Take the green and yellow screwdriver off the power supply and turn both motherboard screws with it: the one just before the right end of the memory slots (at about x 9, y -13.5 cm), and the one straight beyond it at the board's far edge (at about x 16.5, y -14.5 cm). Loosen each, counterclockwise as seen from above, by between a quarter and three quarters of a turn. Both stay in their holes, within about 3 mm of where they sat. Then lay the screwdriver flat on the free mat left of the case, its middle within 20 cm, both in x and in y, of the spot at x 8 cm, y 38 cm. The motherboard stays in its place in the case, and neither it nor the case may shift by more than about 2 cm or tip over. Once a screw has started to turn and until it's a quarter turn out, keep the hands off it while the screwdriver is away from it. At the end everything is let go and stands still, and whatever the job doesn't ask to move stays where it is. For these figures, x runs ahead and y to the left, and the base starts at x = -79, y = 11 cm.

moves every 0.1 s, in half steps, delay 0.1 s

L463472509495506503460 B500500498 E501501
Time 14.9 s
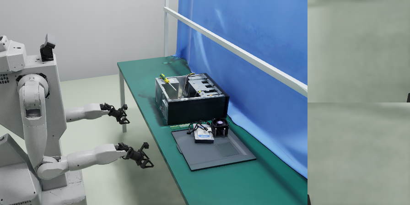C528 R498806612579559517532485406089e350778573 L451810750571562533529516406089e309778696 E500529

R499500496 L424446515490512505460
R499502496 L400430531490514505475
R499504496 L391440539491512508495
R499502496 L402436524489516507500
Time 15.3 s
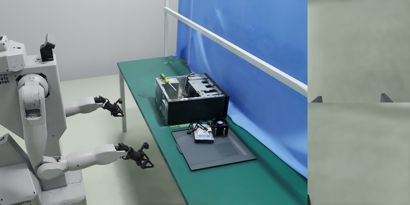C528 R498806612579559516531485406089e350778573 L439798753572566521521508403047e299776704 E500529

L410430520489516507500
L424420520491518508500
L434412523494520506500
L440392529498528508500e409364708
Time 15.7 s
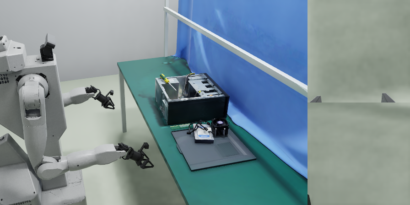C528 R498806612579559516531485406089e350778573 L424785757572569509512500401048e284769717 E500529

L439366533501536511500e413330728
L442336536503542511500e424298745
L454360527503538511500e438310715
L459336523503544511500e450286721
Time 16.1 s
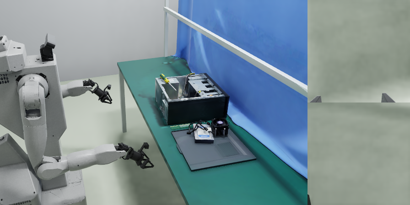C528 R498806612579559516531485406089e350778573 L419775761572570502503500400048e276758736 E500529

L469360513501538511500e461300693
L472338514501544511500e470278692
L474316515503550511500e480260687
L481342508503544511500e487280660
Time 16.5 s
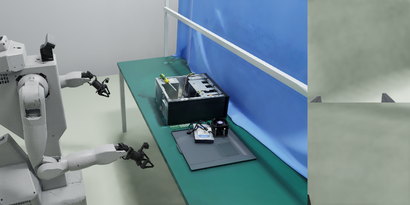C528 R498806612579559516531485406089e350778573 L415762765570571495493500400048e271742753 E500529

L485326508503548511500e498274651
L490358497501540511500e503304623
L492344498503544511500e513312609
L497332495503548511500e528328597
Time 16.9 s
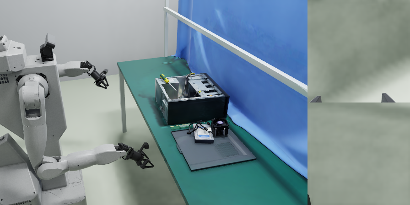C528 R498806612579559516531485406089e350778573 L412745769567573486480500402048e269723767 E500529

L501322496503548511500e540346584
L510322495502546507500e551372571
L516332497501540504500e557394558
L523352493502532501500e559412546
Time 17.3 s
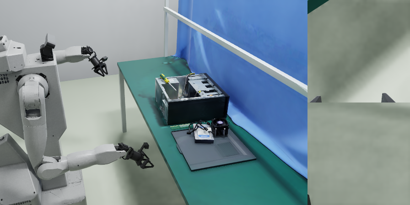C528 R498806612579559516531485406089e350778573 L411718768559575469456498410048e274702779 E500529

L529376495503524499500
L529394488501522498500
L530396491501520498500
L530392491501520498500
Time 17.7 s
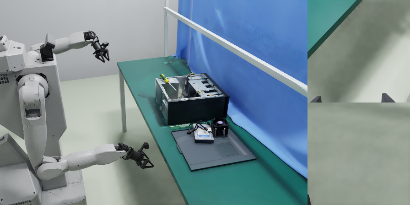C528 R498806612579559516531485406089e350778573 L416691766553574459439499420048e285686787 E500529

L531384489501522498500
L531380487501522496500
L531386489501520496500
L531388489501520498500
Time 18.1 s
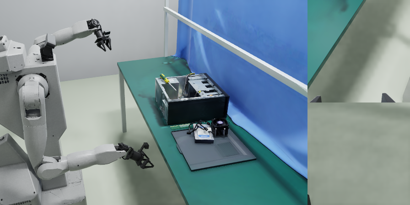C528 R498806612579559516531485406089e350778573 L421668763547573450428499431048e295671790 E500529

L531388489501520498500
L523432493501512498500
L512478495
L502506501
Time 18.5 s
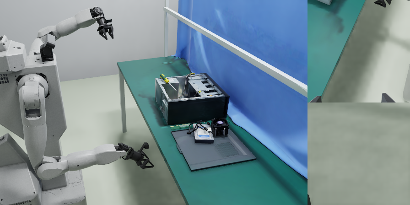C528 R498806612579559516531485406089e350778573 L425649761543572445420502440048e305657790 E500529

L500516506
L501512504
L501506503
L501506503
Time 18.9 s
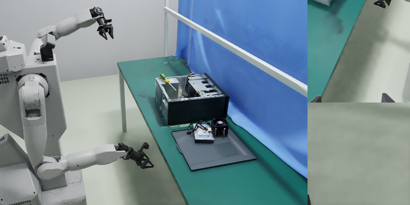C528 R498806612579559516531485406089e350778573 L425649761543571444420501440048e305658790 E500529

L501504503
hold
hold
hold
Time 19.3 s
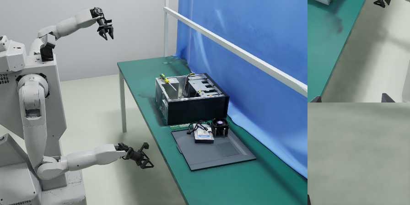C528 R498806612579559516531485406089e350778573 L425650761542572444420501440048e305658790 E500529

hold
B505498495
B509496490
B514495486
B517493484
B518493483
B519492482
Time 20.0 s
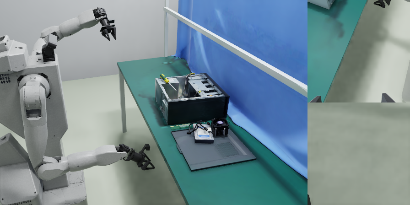C528 R500806607579559514529485405089e352778572 L431650759541571443419500442048e311658791 E500529

B519492483
B519492483
B519492483
B518492483
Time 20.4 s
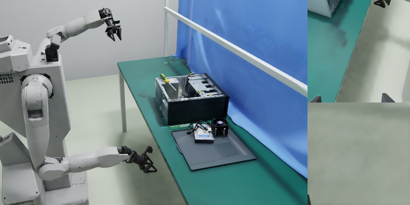C528 R504806601580559511525485404089e354778571 L441650754539571442417500445048e322658791 E500529

B518493483
B518493483
B518493483
B518492483
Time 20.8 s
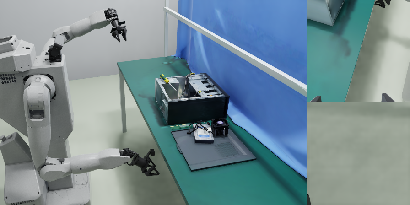C528 R507806594580559508522485404089e357778570 L450650750537571440415500448048e333658791 E500529

B518492483
B519492483
B519492483
B519493483
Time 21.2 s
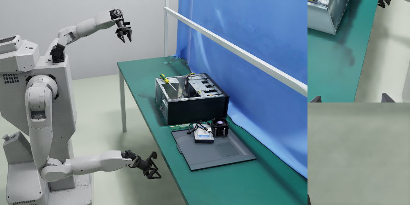C528 R510806587580559505518485403089e359778569 L459650745535571439413500451048e343658790 E500529

B519493483
B518493483
B518492483
B518492483
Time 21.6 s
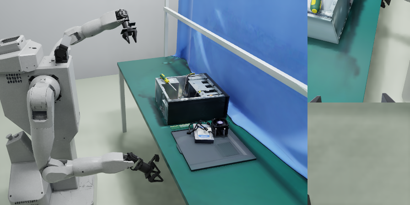C528 R513806580580559502514485402089e361778567 L468650740532571438411500454048e354658789 E500529

B518492483
B519493483
B519493483
B519493483
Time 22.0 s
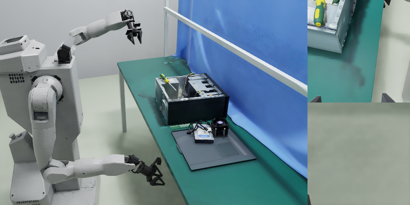C528 R516806573580559499511485402089e364778566 L476650734530571437409500458048e364658788 E500529

B519492483
B518492483
B518492484
B518493483
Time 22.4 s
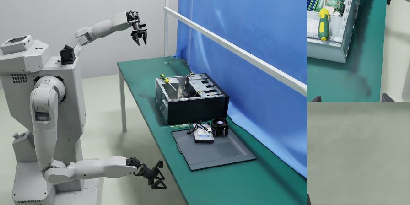C528 R518806565580559496507485401089e366778564 L485650728528571436408500461048e375658786 E500529

B519493483
B519493483
B519493483
B519493483
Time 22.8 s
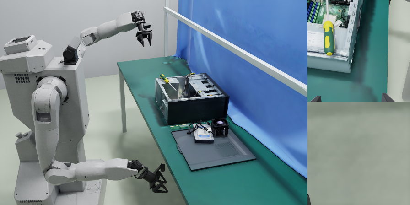C528 R520806558580559494503485401089e368778563 L493650722525571435407500465048e385658784 E500529

B518493483
B518493483
B518492483
B519492483
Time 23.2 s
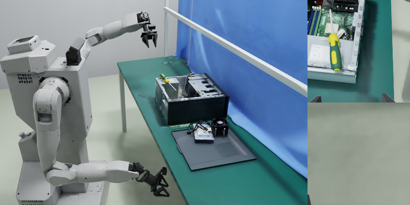C528 R522806551580559491500485401089e370778561 L501650716523571434405500468048e395658782 E500529

B514494489
B510497494
B505498498
hold
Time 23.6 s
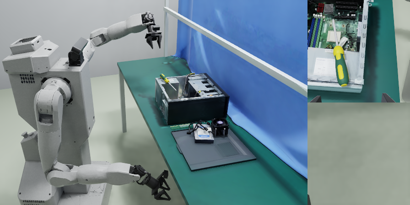C528 R524806545580559488497485401089e372778560 L507650710521572433404500471048e403658779 E500529

hold
hold
L504528500492494496500
L508558502482488491500
L500566504480490495500
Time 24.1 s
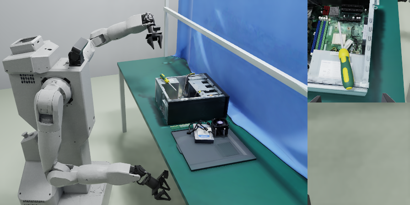C528 R524806545580559488497485401089e372778559 L509652710526569432405503468048e402660780 E500529

L500572512480488497500
L504570508478486493500
L498556500482490495500
L498560502482490495500
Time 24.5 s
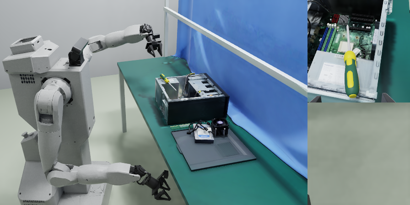C528 R524806545580559488497485401089e372778559 L510665711535557425409502459048e394673782 E500529

L506568504478488491500
L500560502482490495500
L500558500488492498500
L506548494490494496500
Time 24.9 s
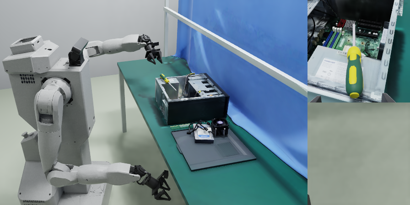C528 R524806545580559488497485401089e372778559 L511678712543546422412501452048e387682783 E500529

L504538488492498498500
L502526492
L502522494e500514498
L504518492e502514498
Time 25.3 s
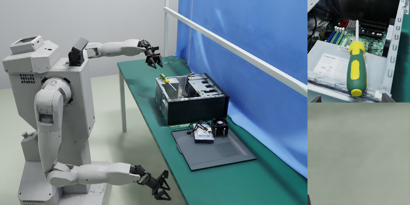C528 R524806545580559488497485401089e372778559 L512685711545542421413500450048e385684783 E500529

L506512490
L506498494
L504500494
L502512492
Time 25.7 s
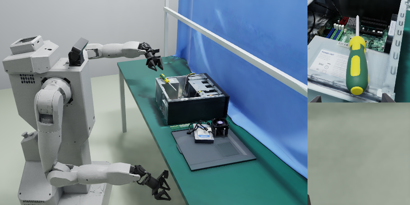C528 R524806545580559488497485401089e372778559 L513688710546541421413500450048e386686782 E500529

L504514492
L502514492
L500506494
L500502496
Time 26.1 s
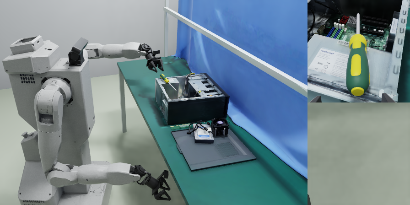C528 R524806545580559488497485401089e372778559 L513690709546542421413500450048e386685782 E500529

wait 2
L505512478
L511522464
L505522466
L507514474
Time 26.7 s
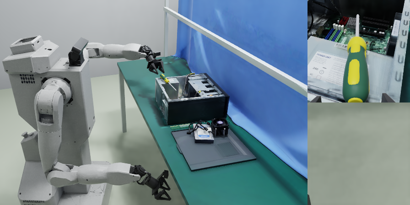C528 R524806546580559489497485401089e372778559 L515693705546542421414500450048e387683783 E500529

L513512477
L509508482
L507510484
L507506486
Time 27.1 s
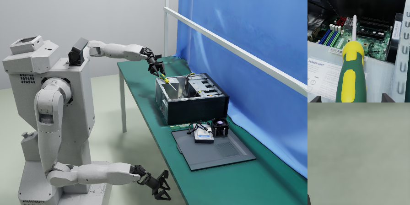C528 R524806546580559489497485401089e372778559 L517694701546542421413501450048e390680783 E500529

L507508486
L507510486
L504504492
L504506492
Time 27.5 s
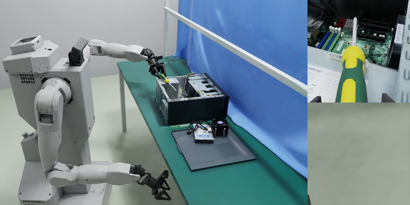C528 R524806546580559489497485401089e372778559 L518696698546541421413500450048e392677782 E500529

L506506492
L506508490
L504504492502500500460
L502500498500500500460
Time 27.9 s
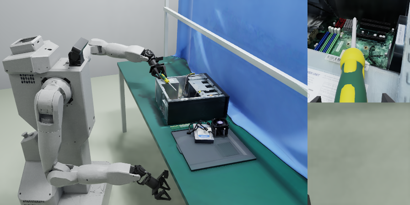C528 R524806546580559489497485401089e372778559 L519697697546542421413500450041e394676782 E500529

L500500500500500500467
L500500500500500500475
L500500500500500500475
L500500500500500500475
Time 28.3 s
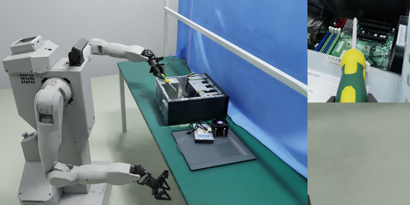C528 R524806546580559489497485401089e372778559 L519697697546542421413501450025e394675782 E500529

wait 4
L504466496510500502490
L508432492520502503490
L513430485532506497490
L519430479534512487490
L521450481538512489490
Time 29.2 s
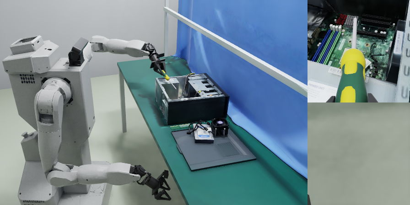C528 R524806546580559489497485401089e372778559 L520688695544553428412508453025e399669781 E500529

L521456481538512491490
L521456475538512491490
L521456471538512489490
L519456469538512489490
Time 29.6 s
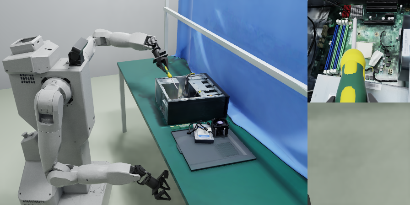C528 R524806546580559489497485401089e372778559 L524682691542568440410525465025e407655777 E500529

L517458467538512489490
L519462467536514489490
L521464467534516491490
L525468473532520491490e534418453
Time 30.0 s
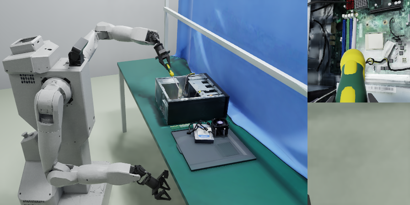C528 R524806546580559489497485401089e372778559 L527675685542579455409538481025e415641771 E500529

L527470475532524491490e534424451
L527470477532526491490
L527472473530526491490
L525480473530526493490
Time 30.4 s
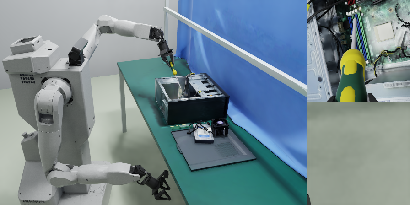C528 R524806546580559489497485401089e372778559 L532670681541585466411545506025e421627762 E500529

L525482471530526495490
L523484469530526495490
L523484469530526493490
L521486465530526493490
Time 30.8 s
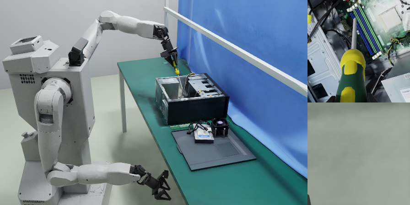C528 R524806546580559489497485401089e372778559 L536667676539589477417545533025e428617753 E500529

L519486465530526493490
L517488463530526493490
L515490463528526493490
L517492469524530495490
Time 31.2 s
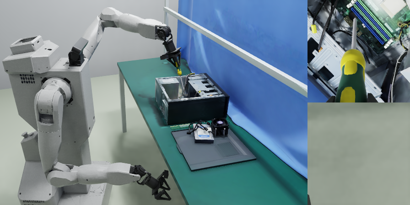C528 R524806546580559489497485401089e372778559 L540665669540591488427539556025e432610743 E500529

L519496477520534497490
L523498483518534499490
L523498485518534499490
L523498483518534499490
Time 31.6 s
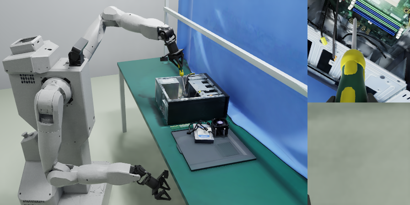C528 R524806546580559489497485401089e372778559 L543665665539592491445531578025e437608737 E500529

L519498477516534499490
L519500475516534499490
L519500477518534499490
L517502477518534499490
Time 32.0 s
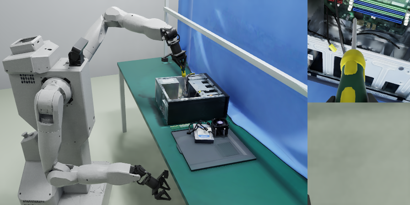C528 R524806546580559489497485401089e372778559 L547665662537593493467520592025e441607732 E500529

L515502473516536499490
L513502473516534499490
L511504478516534499490
L509508478516536499490
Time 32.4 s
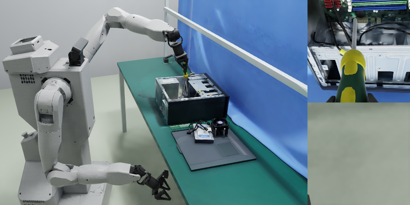C528 R524806546580559489497485401089e372778559 L549666657536593496492508599025e445608727 E500529

L509508480514536499490
L509514486510536502490
L510520492508536502490e489462462
L506526496506536502490e443370366
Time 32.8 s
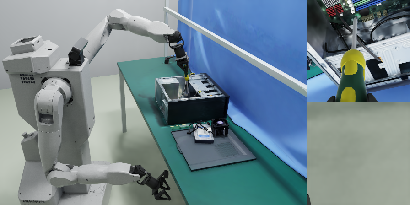C528 R524806546580559489497485401089e372778559 L551668652534594493519501598025e448609724 E500529

Re500502500 L504514504514540497490e438362346
Re500506500 L497492480512552498490e449392366
L495494482512560498490e466430401
L496510498516562501490e484462439
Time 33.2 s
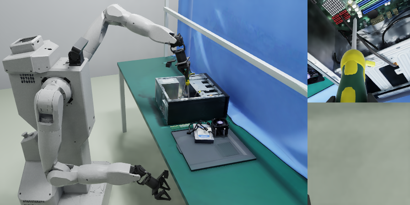C528 R524806546580560489497485401089e372778559 L552674650533594489536498593025e445599713 E500529

L496522508516562503490e499486466
L496532508514562503490e507500476
L496534500514560503490
L498532498512558504490
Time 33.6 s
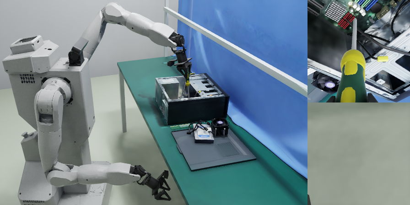C528 R524806545580560488497485401089e372778559 L552676651529595486563492578025e444595707 E500529

L498532494508554504490e508496462
L500530502506546502490e504488452
L502522506510544500490e504492460
L501504482504540498490
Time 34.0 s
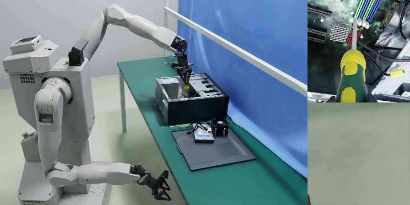C528 R524806545580560488497484401089e372778559 L551684652521596483585491552025e446596703 E500529

L506504488502532498490
L504512500504524500490
L502514498504524500490
L502516498504528500490
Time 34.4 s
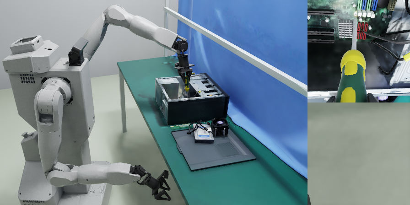C528 R524806545580560489497484401089e372778559 L551684649517596480595489530025e447596701 E500529

L502514498502524500490
L504508500500512500490
hold
L504498502
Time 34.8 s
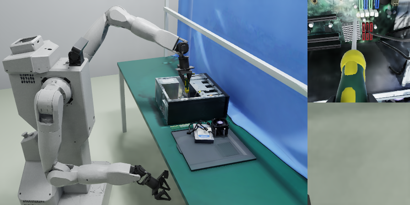C528 R524806545580560488497484401089e372778559 L551686649514597479598489518025e449598700 E500529

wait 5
L504516494
L506528490
L506530488
L504532490
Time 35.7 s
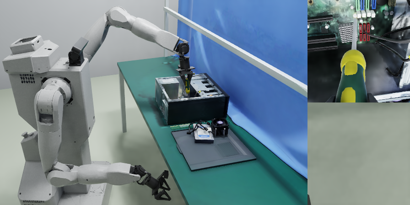C528 R524806545580560488497484401089e372778559 L553688649515597479598489518025e450599700 E500529

L504526492
L504520492
L504518492
L504514492
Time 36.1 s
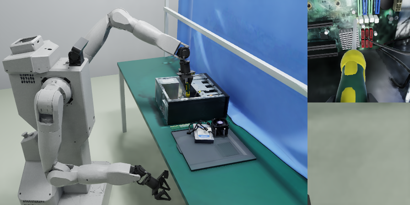C528 R524806545580560488497484401089e372778559 L553694648514597480598490518025e453601699 E500529

L504514492
L504514490e503502486
L502510492e501500486
L500506492
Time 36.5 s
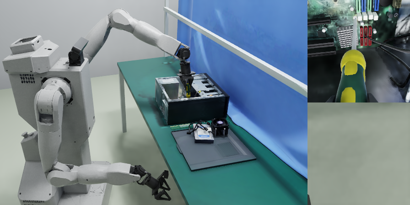C528 R524806545580560488497484401089e372778559 L554694647514597479598489518025e453602698 E500529

L500504496
L500504498
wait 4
L498506502
L498510504
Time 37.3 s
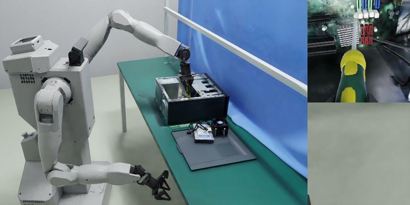C528 R524806545580560488497484401089e372778559 L554695646515597479598489517025e453601697 E500529

L500508504
L500506502
L500504500
hold
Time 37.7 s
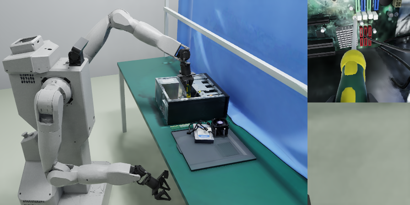C528 R524806545580560488497484401089e372778559 L554695646515597479598489517025e453601697 E500529

hold
hold
L498502500
L496502498
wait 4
L502502498
L502504498
L502508498
L500510498
L498514498
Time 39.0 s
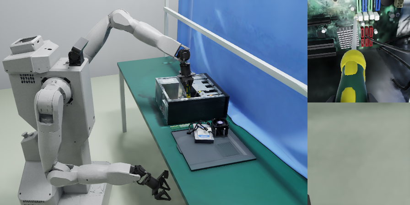C528 R524806545580560488497484401089e372778559 L554696646515597479598489517025e454602697 E500529

L500514498
L500512498
L500512500
L498512502
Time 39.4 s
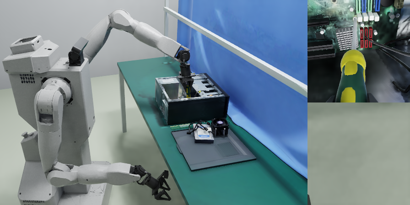C528 R524806545580560488497484401089e372778559 L554697646515597479598488518025e454602697 E500529

L498510500e502500490
L498510500e502500490
L498506500
L498504498
L498504498
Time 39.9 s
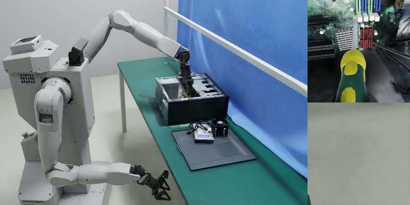C528 R524806545580560488497484401089e372778559 L554698646515596478598488518025e454602697 E500529

L500504500
L500504500
L500504500
hold
L500504500
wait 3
L500504500498482500490
L500504502496466500490
L500504502496460500490
L498504502496462498490
L498506502494462498490
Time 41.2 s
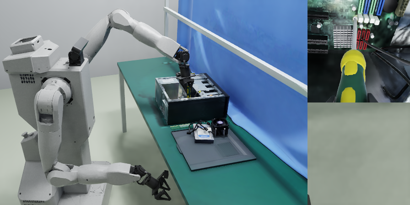C528 R524806545580560488497484401089e372778559 L554698646520596481591489540025e453601697 E500529

L498506504494460500490
L498506504494460500490
L498506504496462500490e489486478
L498506504496462500490e487480466
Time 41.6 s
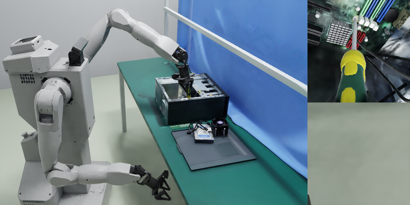C528 R524806545580560488497484401089e372778559 L555698646525595483575492565025e452600698 E500529

L498504502498462498490
L496506502500462498490
L496506504496462500490
L498506504496462500490e488482450
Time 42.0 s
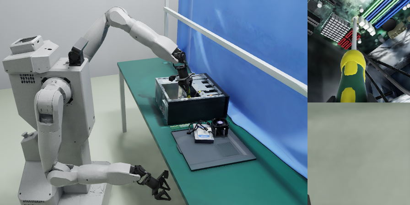C528 R524806545580560488497484401089e372778559 L555698646530595488554494584025e450597692 E500529

L498506504498462500490e486480443
L496506498500462498490
L496506502500462498490
L496506504496460500490
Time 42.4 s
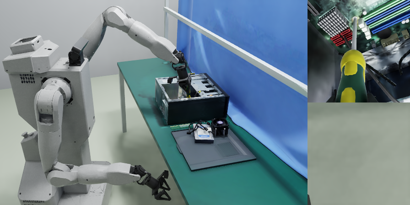C528 R524806545580560488497484401089e372778559 L555698647533594493528497596025e448594684 E500529

L496506502496462500490
L496506502498462500490e502504496
L496508502498462500490e504506508
L496508508496460500490
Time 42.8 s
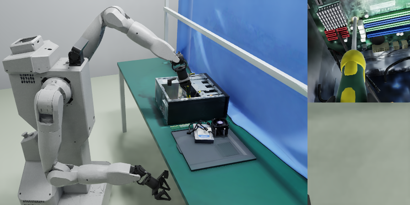C528 R524806545580560488497484401089e372778559 L554698646534594501499500600025e447592678 E500529

L496508508492458500490
L496506504496460500490e506508506
L496508500498462500490e511512514
L498510508496460502490
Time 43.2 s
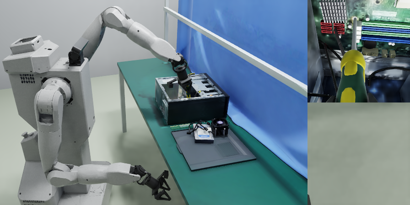C528 R524806545580560488497484401089e372778559 L554698647534594507470503595025e447593678 E500529

L498508508492460502490
L496510502494460500490
L496510502496460500490e515516517
L496510500496460500490e517520521
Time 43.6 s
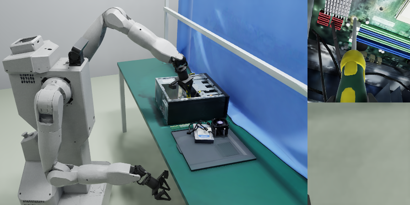C528 R524806545580560488497484401089e372778559 L554698647532594512444508583025e449594678 E500529

L498512508494460502490
L498508508492460502490
L496510502494460500490
L496508502498476500490e508512508
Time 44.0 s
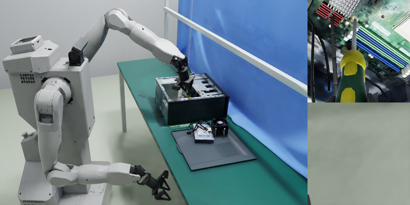C528 R524806545579560488497484401089e372778559 L554698647527595517423511563025e452597680 E500529

L498508500500494502490e506510510
L498510506
L496508504
L496508504
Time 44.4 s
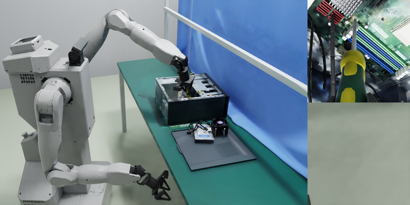C528 R524806545579560488497484401089e372778559 L554698647527595519419511558025e452598680 E500529

L496510504
L496508502
L496508502
L498508502
L498506500
L498506500
L498506500
L498506500
L498506500
L498506500
L498506500
L498506500
L498506500
L500502500500508500490
L500498498502516500490
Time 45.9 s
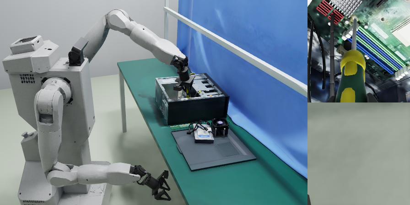C528 R524806545579560488497484401089e372778559 L554698647526595518420511558025e452598680 E500529

L500496498502512500490
L502494498
L504492498
L504490498e500504512
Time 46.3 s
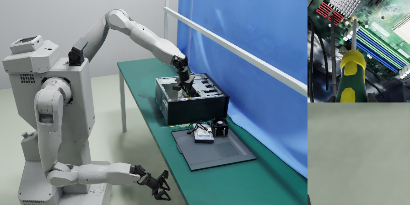C528 R524806545579560488497484401089e372778559 L554698647527595517423511563025e452597681 E500529

L504488498e501504514
L502486502
L502482498
L502478498
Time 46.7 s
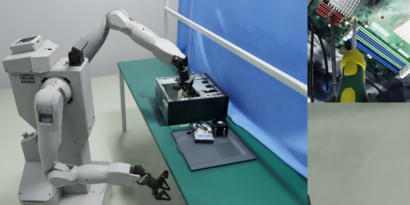C528 R524806545580560488497484401089e372778559 L554698647527595517423510563025e453598682 E500529

L502472498
L502468498
L500460500
L498452500
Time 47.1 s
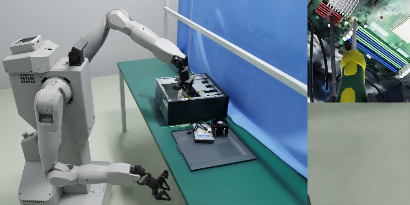C528 R524806545580560488497484401089e372778559 L554697647526595517423510563025e452598683 E500529

L496450506502516496490
L500450506500532490490
L497454514502538490490e468478547
L499454516500538490490e468482553
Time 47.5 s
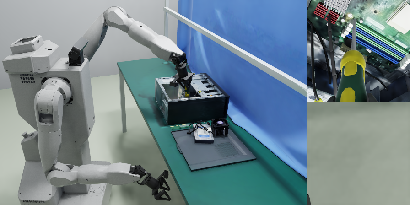C528 R524806545580560488497484401089e372778559 L552692649529595515433509574025e449595686 E500529

L501462516500536490490
L499468514502536488490
L498472512503536486490
L496474512503536486490
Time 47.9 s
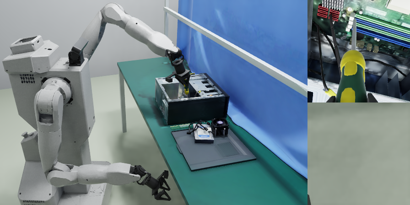C528 R524806545580560488497484401089e372778559 L551689651536593506457511589025e444592695 E500529

L499476514503536486490
L499476518501536486490
L501478518501536486490e478504559
L501480518501536486490e481508563
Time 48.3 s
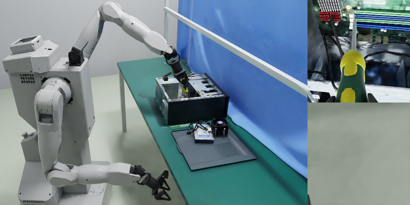C528 R524806545580560488497484401089e372778559 L549689654544590497484511598025e440591702 E500529

L503480522501536486490
L503478518502536488490
L505476518501536486490
L507480518501536486490
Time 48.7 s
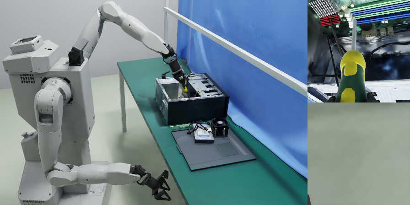C528 R524806545580560488497484401089e372778559 L548689658547587486512510599025e438593713 E500529

L509482518501536486490
L511482518503536486490
L513482514508534488490
L514482509510534488490
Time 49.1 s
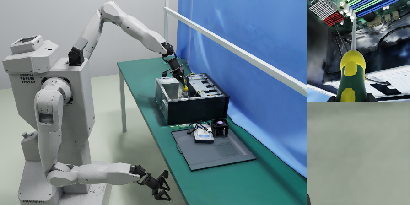C528 R524806545580560488497484401089e372778559 L549688661548584475539505592025e436596722 E500529

L516484505510534488490e501518522
L520482505510534488490
L520482505510534488490
L522480505509536486490
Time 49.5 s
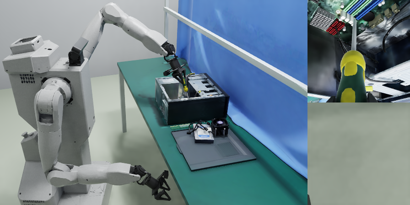C528 R524806545580560488497484401089e372778559 L549690662545584470561496579025e437600726 E500529

L522482503509536486490
L522482505511534486490
L520484503512534488490
L520484503512536488490
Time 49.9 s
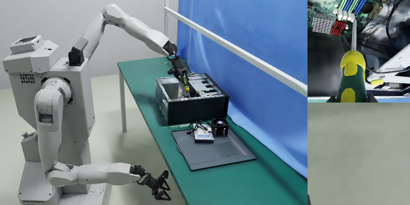C528 R524806545580560488497484401089e372778559 L551690662541584464579487560025e439601726 E500529

L524486501512534488490
L526490499510528488490
L524490499508522490490
L520490497508520492490
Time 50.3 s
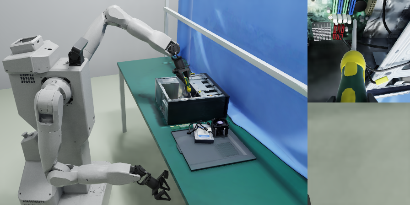C528 R524806545580560488497484401089e372778559 L554691663537584461589479540025e442603724 E500529

L522490499508520492490
L522490497508520492490
L520490497506516492490
L514486497504508494490
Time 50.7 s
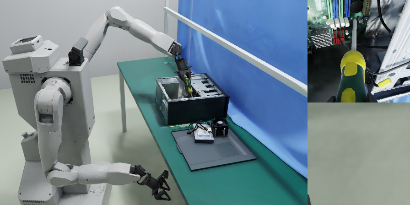C528 R524806545580560488497484401089e372778559 L556693663534585460593475526025e445604722 E500529

L510482498502504494490
L510478500
L510478500
L510478498
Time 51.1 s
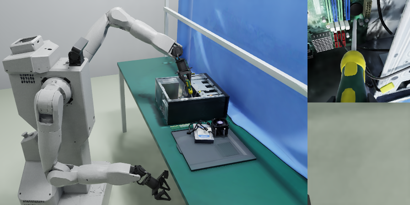C528 R524806545580560488497484401089e372778559 L557695663533585460594475524025e446605722 E500529

L510478498
L506482500
L504488500
L502496498
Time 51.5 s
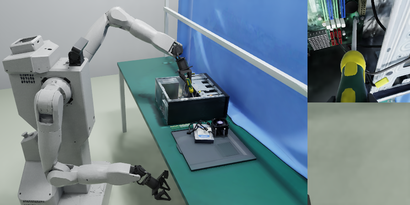C528 R524806545580560488497484401089e372778559 L557692663535585460593473524025e445604721 E500529

hold
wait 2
L510512492
L517520485
L517520485
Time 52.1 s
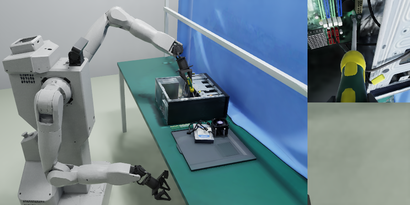C528 R524806545580560488497484401089e372778559 L559692663536584460593472523025e446604721 E500529

L513524485
L512518490
L514512491
L512512490
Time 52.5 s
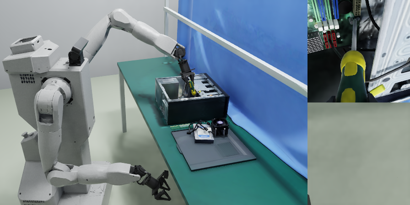C528 R524806545580560488497484401089e372778559 L561696661535585461593473523025e449607718 E500529

L512510490
L506508492
L504508494e505500484
L506510494e505500484
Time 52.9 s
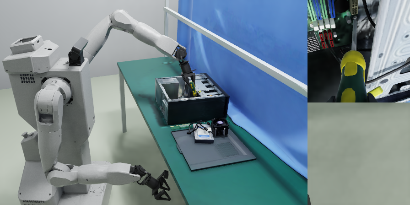C528 R524806545580560488497484401089e372778559 L563697659535585460593472523025e451607717 E500529

L504508492
L504504498
hold
hold
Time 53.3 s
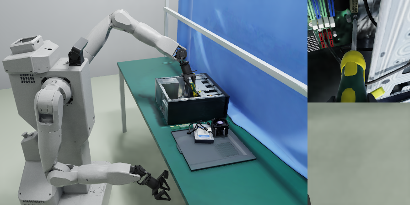C528 R524806545580560488497484401089e372778559 L563698658535585460593472523025e452607715 E500529

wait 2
L500508498
L502514498
L500512498
L498508498
hold
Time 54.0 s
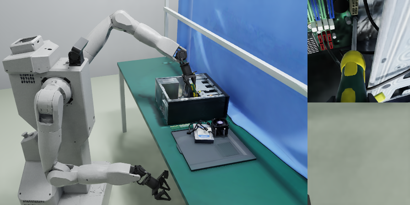C528 R524806545580560488497484401089e372778559 L564699658535585460593472523025e452608715 E500529

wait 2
L500504496
L500506496
L500510496
L500512498
L502512498
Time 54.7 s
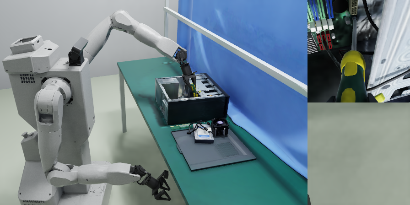C528 R524806545580560488497484401089e372778559 L564699658536585460593472523025e452608715 E500529

L504512498
L502510498e505500486
L500508500e503498486
L500504494
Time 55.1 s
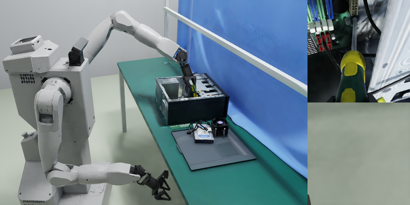C528 R524806545580560488497484401089e372778559 L564700658536584460593472524025e453608714 E500529

L500506498
L500506498
L500506498
L500506498
L500506498
L500506500
L500504500
L500506498
L500506498
L500504500
L500504500
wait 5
L500504502494484504490
L500504502488468506490
L502506504488462506490
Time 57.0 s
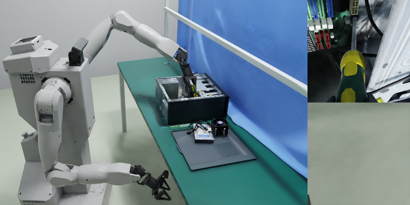C528 R524806546580560489497484401089e372778559 L565700657537584460592474531025e453608713 E500529

L498508506488464508490
L498508506486464509490
L496508506486464509490
L494510506488464508490e494496502
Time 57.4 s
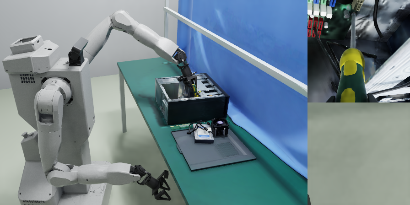C528 R524806546580560489497484401089e372778559 L566700657543582463581483557025e452608716 E500529

L494510506488464510490e494494498
L494508506488466510490
L494510506488466510490
L492510506486464511490
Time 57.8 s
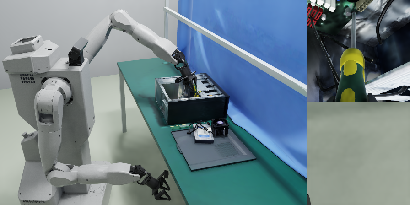C528 R524806546580560489497484401089e372778559 L566700657548581467564493577025e451607716 E500529

L492510506484464511490
L492510506484464511490
L492510506486464511490e498496494
L492510506486466511490e498494490
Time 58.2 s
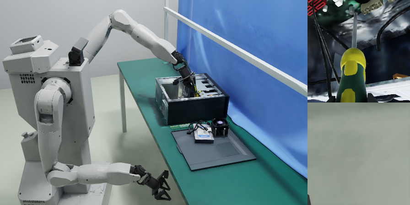C528 R524806546580560489497484401089e372778559 L566700657552581472541505591025e451608717 E500529

L494510506488466510490
L494508506488466510490
L494510506486466511490
L494510504486464509490
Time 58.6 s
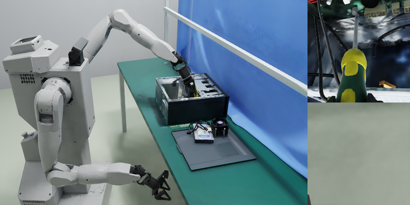C528 R524806546580560489497484401089e372778559 L566700658554582478515516597025e451607716 E500529

L494510504486464509490
L494510504486466511490
L494510502488466510490e501496486
L494510502486466511490e501496484
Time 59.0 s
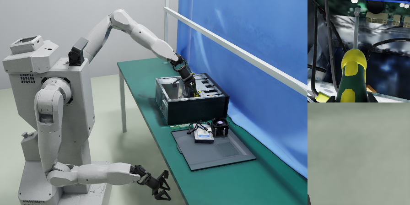C528 R524806546580560489497484401089e372778559 L566700658554583484487527596025e451607715 E500529

L494508500486466509490
L494508502486466509490
L494510500486466511490
L494510500486466511490
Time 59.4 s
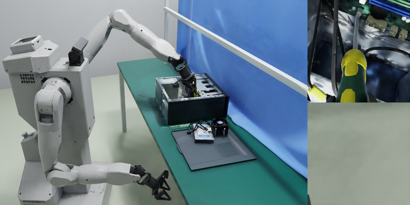C528 R524806546580560489497484401089e372778559 L566700659553584490461534586025e452606713 E500529

L494510500486468509490
L494508500486468509490
L494508498486466511490
L496510498484466511490e508504488
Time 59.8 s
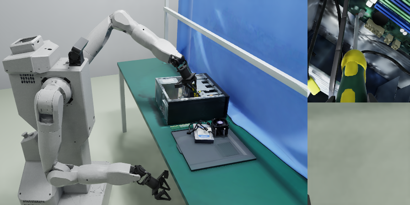C528 R524806546580560489497484401089e372778559 L565700659550586496439539569025e453607712 E500529

L496510498484466511490e505502486
L494508496486466509490
L494508496486466509490
L496508496490482506490
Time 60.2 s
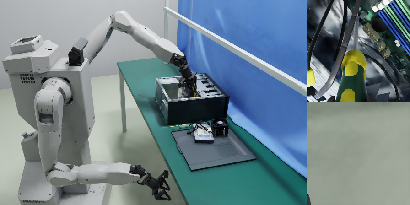C528 R524806546580560489497484401089e372778559 L565700659546589500421541546025e455608710 E500529

L496508496
L496508496
L496508496
L496508496
L496508496
L496508494
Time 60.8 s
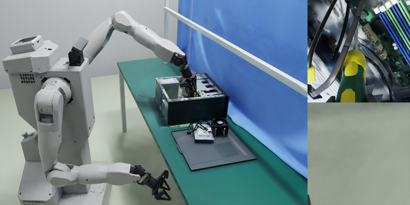C528 R524806546580560489497484401089e372778559 L565700659544590500418540541025e455608710 E500529

L496506496
L496506496
L496506496
L496506496
L498506496
L498506496
L498506496
L498506496
L498506496
L498506496
L498506496
L496506498504508498490
L496506498506516498490
L496506500508520496490
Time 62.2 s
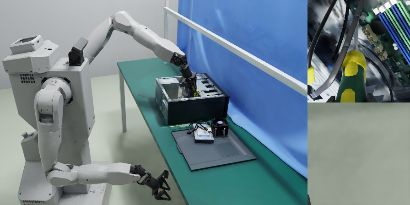C528 R524806546580560489497484401089e372778559 L565700659545589499420541544025e455608710 E500529

L496506502508518496490
L496506502504510498490
L496506500e498494492
L498506502e498494490
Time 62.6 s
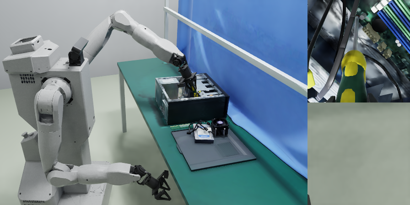C528 R524806546580560489497484401089e372778559 L565700659547588497425541552026e454607710 E500529

L496504500
L498504498
L498504500
L498506500
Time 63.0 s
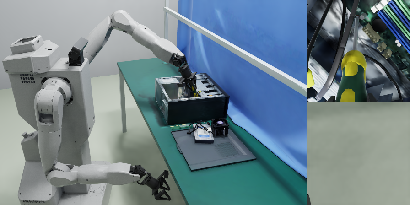C528 R524806546580560489497484401089e372778559 L565700659547588497425541552026e454606709 E500529

L498506500
L498504500
L498506500
L498506500
L498506500
L498504500
L498504500
L500500500500500500490
L502498500
L502496500
L502494500
L504492498e495490484
L502490498e493488484
L500486498
L500484502
L498482502
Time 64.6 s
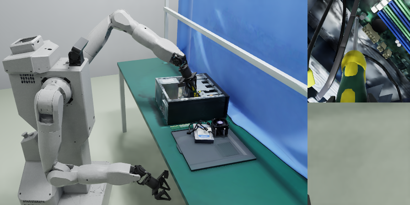C528 R524806546580560489497484401089e372778559 L565700659546589497425541552026e453605708 E500529

L498478504
L498474504
L494466508
L492458510
L482456509e470470499
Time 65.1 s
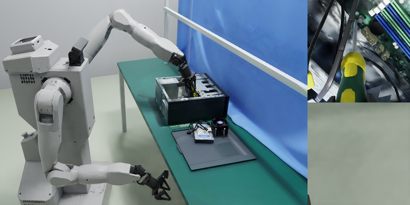C528 R524806545580560488497484401089e372778559 L563699659544589496425540553025e452604708 E500529

L482460505502498494490e470470501
L482466501502498492490
L496472502504498492490
L500470502502500494490
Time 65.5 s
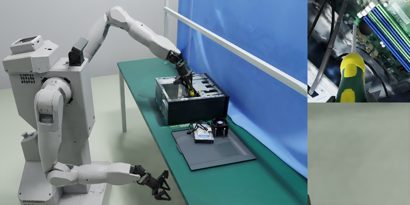C528 R524806545580560488497484401089e372778559 L558697659543590497424538553025e449600708 E500529

L500470502502500494490
L500466504502498492490
L498468502504498492490
L498468502502498492490
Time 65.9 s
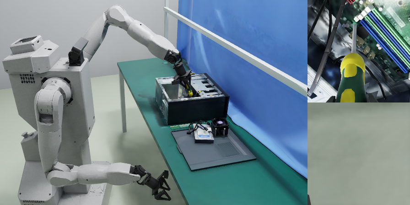C528 R524806545580560488497484401089e372778559 L555696658543590497424538553025e447599708 E500529

L500468502502498492490
L506470504502498492490
L510472504502498492490
L512474506502498492490
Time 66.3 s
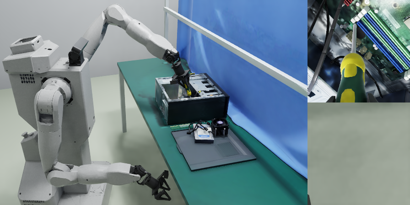C528 R524806545580560488497484401089e372778559 L553695658544590498424538553025e446598708 E500529

L512474504502500492490
L514474503502500492490
L514474505502498492490
L510480504500498494490
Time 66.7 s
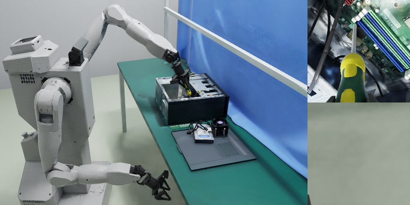C528 R524806545580560488497484401089e372778559 L554695658544590498425539553025e445597708 E500529

L506490502
L504496504
L502500504
hold
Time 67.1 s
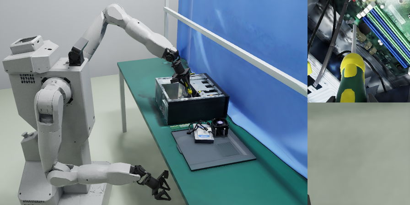C528 R524806545580560488497484401089e372778559 L554693658546589498425540553025e443596710 E500529

hold
L471470521496494498490
L442440540492488498490
L426420553486484497490
L433420561484482495490
L442444558478482493490
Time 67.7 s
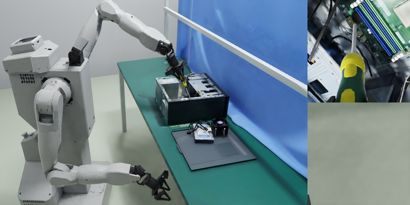C528 R524806545579560488497484401089e372778559 L545681665548587496422545544025e433592718 E500529

L450460550474482493490e428518597
L465480533480488497490e453522572
L468484537478486497490
L462478544476482493490
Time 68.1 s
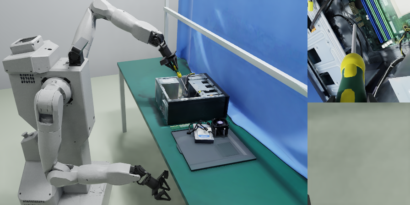C528 R524806545579560488497484401089e372778559 L537673675553584490420554528025e419593735 E500529

L465478533480488495490
L470470537478488493490
L468470545474484493490
L467484531478488497490
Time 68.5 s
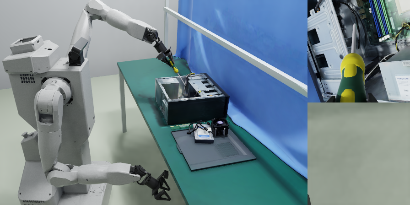C528 R524806545579560488497484401089e372778559 L531668684558580484421560511025e408598746 E500529

L470480541478486493490
L470482551474482491490
L471486529480488495490e456558560
L478490537478490495490e461572562
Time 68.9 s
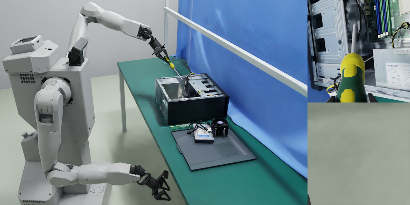C528 R524806545579560488497484401089e372778559 L525665693564574479423564492025e397607758 E500529

L476500549474492495490
L478500549476492497490
L484504549476492497490
L486510553476494497490
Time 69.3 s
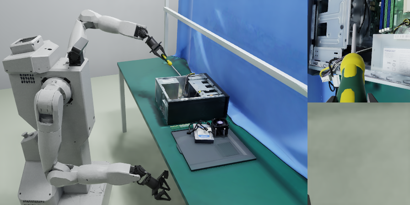C528 R524806545580560488497484401089e372778559 L521665704567569473426563476025e389622770 E500529

L486508551476494497490e462592546
L491504530482498497490e477572531
L493504528484498497490
L495500524490498496490
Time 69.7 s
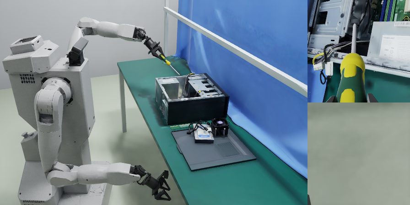C528 R524806545580560488497484401089e372778559 L519669713568565466427559465025e383635777 E500529

L495498532486496497490
L495502524486498497490
L493508534484496499490
L495502524488498496490
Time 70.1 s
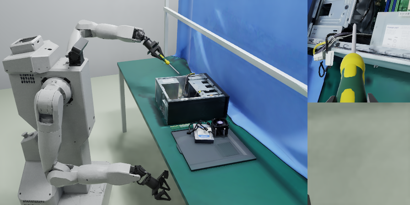C528 R524806545580560488497484401089e372778559 L518672720570561463428556458025e379640779 E500529

L498490512494500496490
L497500526488498496490
L492514550478494497490
L491522572476490499490
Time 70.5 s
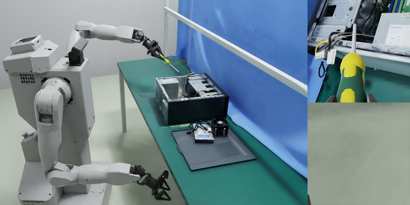C528 R524806545579560488497484401089e372778559 L518673725571556458430553452025e375642779 E500529

L496500542488496497490
L496492538486496495490
L492504550478494495490
L489524571476492499490
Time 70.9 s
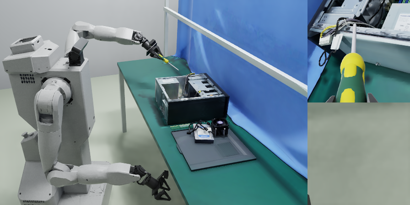C528 R524806545579560488497484401089e372778559 L517676735574549454433546442025e370643779 E500529

L496512544488494498490
L495514534486494499490
L494520538476494495490
L492532548476494497490e486522503
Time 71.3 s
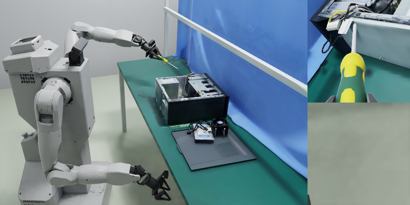C528 R524806545579560488497484401089e372778559 L516680745576543451436538433025e366644779 E500529

L494546542480494501490
L497552524478498501490
L499556518478500499490
L500566510480500501490
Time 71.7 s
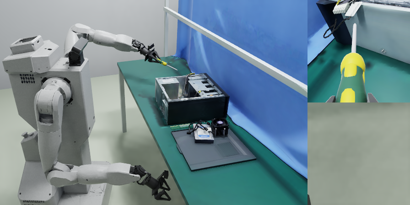C528 R524806545579560488497484401089e372778559 L514690754578536449439527426025e365648780 E500529

L498576502482498505490
L500574492482500503490
L502546492488502500490
L502548496490500502490
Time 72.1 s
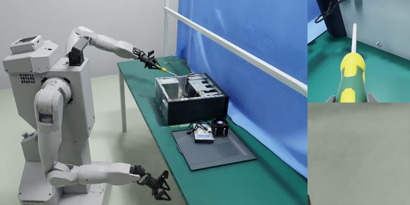C528 R524806545579560488497484401089e372778559 L514704756578531446439517422025e368653782 E500529

L500562496486500503490
L500572496482500503490
L498558496488500502490
L498558490488500502490
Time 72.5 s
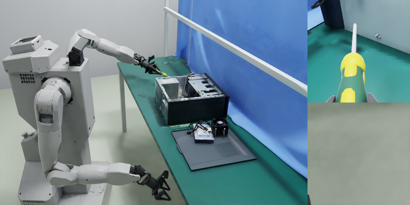C528 R524806545579560488497484401089e372778559 L514715756578527444440509421025e371658783 E500529

L502554494486500501490
L502554498486500503490
L500548496488500502490
L498532492492500500490
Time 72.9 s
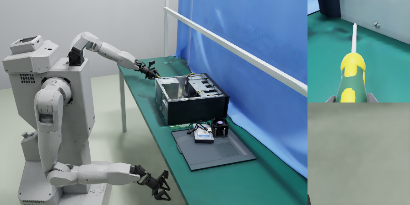C528 R524806545579560488497484401089e372778559 L515725756578524442440502420025e375663783 E500529

L498528496
L500526498
L500522500
L498520500
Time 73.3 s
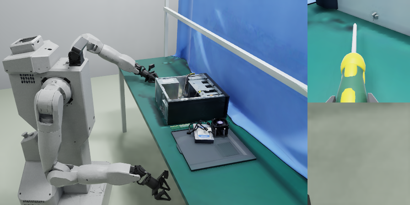C528 R524806545579560488497484401089e372778559 L514730755578523442440500420025e376666783 E500529

L498520496
L500518498
L498520498
L498520498
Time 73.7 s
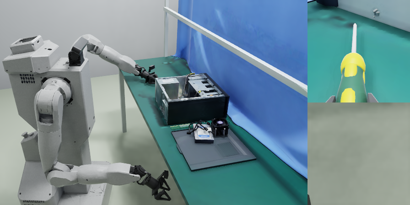C528 R524806545579560488497484401089e372778559 L515733755578522442440500420025e377667784 E500529

L498514498
L500506498
hold
hold
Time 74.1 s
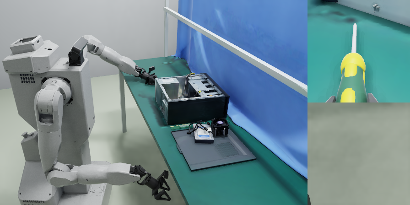C528 R524806545579560488497484401089e372778559 L514735755578522442440500420025e378668784 E500529

L498504500
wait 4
L498502500500500502520
L500502500500500502520
L500504500500500500518
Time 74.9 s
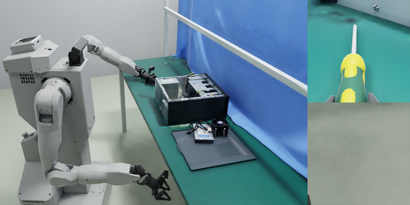C528 R524806545579560488497484401089e372778559 L514735755578522442440500420034e378668784 E500529

hold
hold
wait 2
L492478504
L486454511
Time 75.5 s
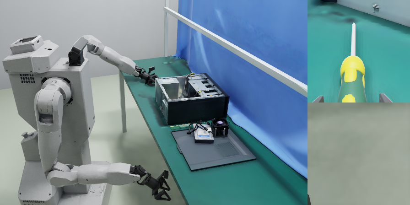C528 R524806545579560488497484401089e372778559 L514735755578522442440500420044e377667783 E500529

L475438521
L467430529
L459428534
L453430534
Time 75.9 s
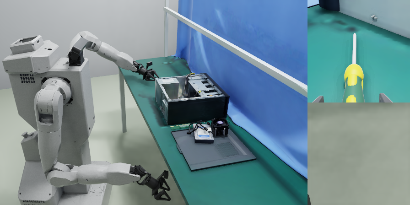C528 R524806545579560488497484401089e372778559 L509725759578523442441499420044e372660783 E500529

L471456521
L488484508
L498502496
L500506492
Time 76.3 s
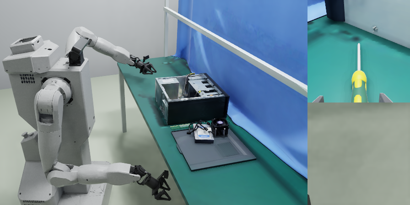C528 R524806545580560488497484401089e372778559 L504716764579522443441501419044e366653781 E500529

L500502494
hold
hold
hold
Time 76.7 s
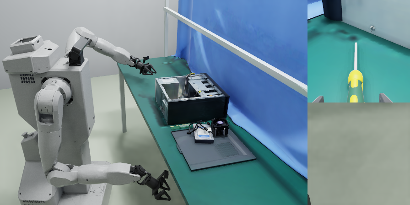C528 R524806545580560489497484401089e372778559 L504716763579522442441501419044e366653781 E500529

hold
hold
hold
hold
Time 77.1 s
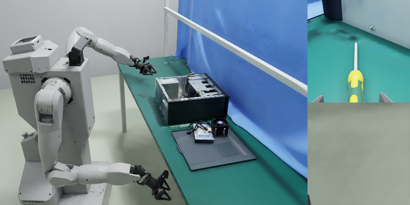C528 R524806545580560489497484401089e372778559 L504716763579522442441500419044e366653781 E500529

hold
hold
hold
hold
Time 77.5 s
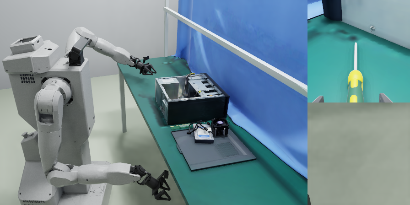C528 R524806545580560489497484401089e372778559 L504716763579522442441500419044e366653781 E500529

hold
hold
hold
hold
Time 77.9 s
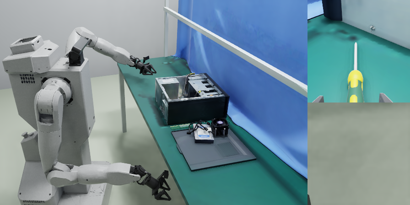C528 R524806545580560489497484401089e372778559 L504716763579522442441500419044e366653781 E500529

done
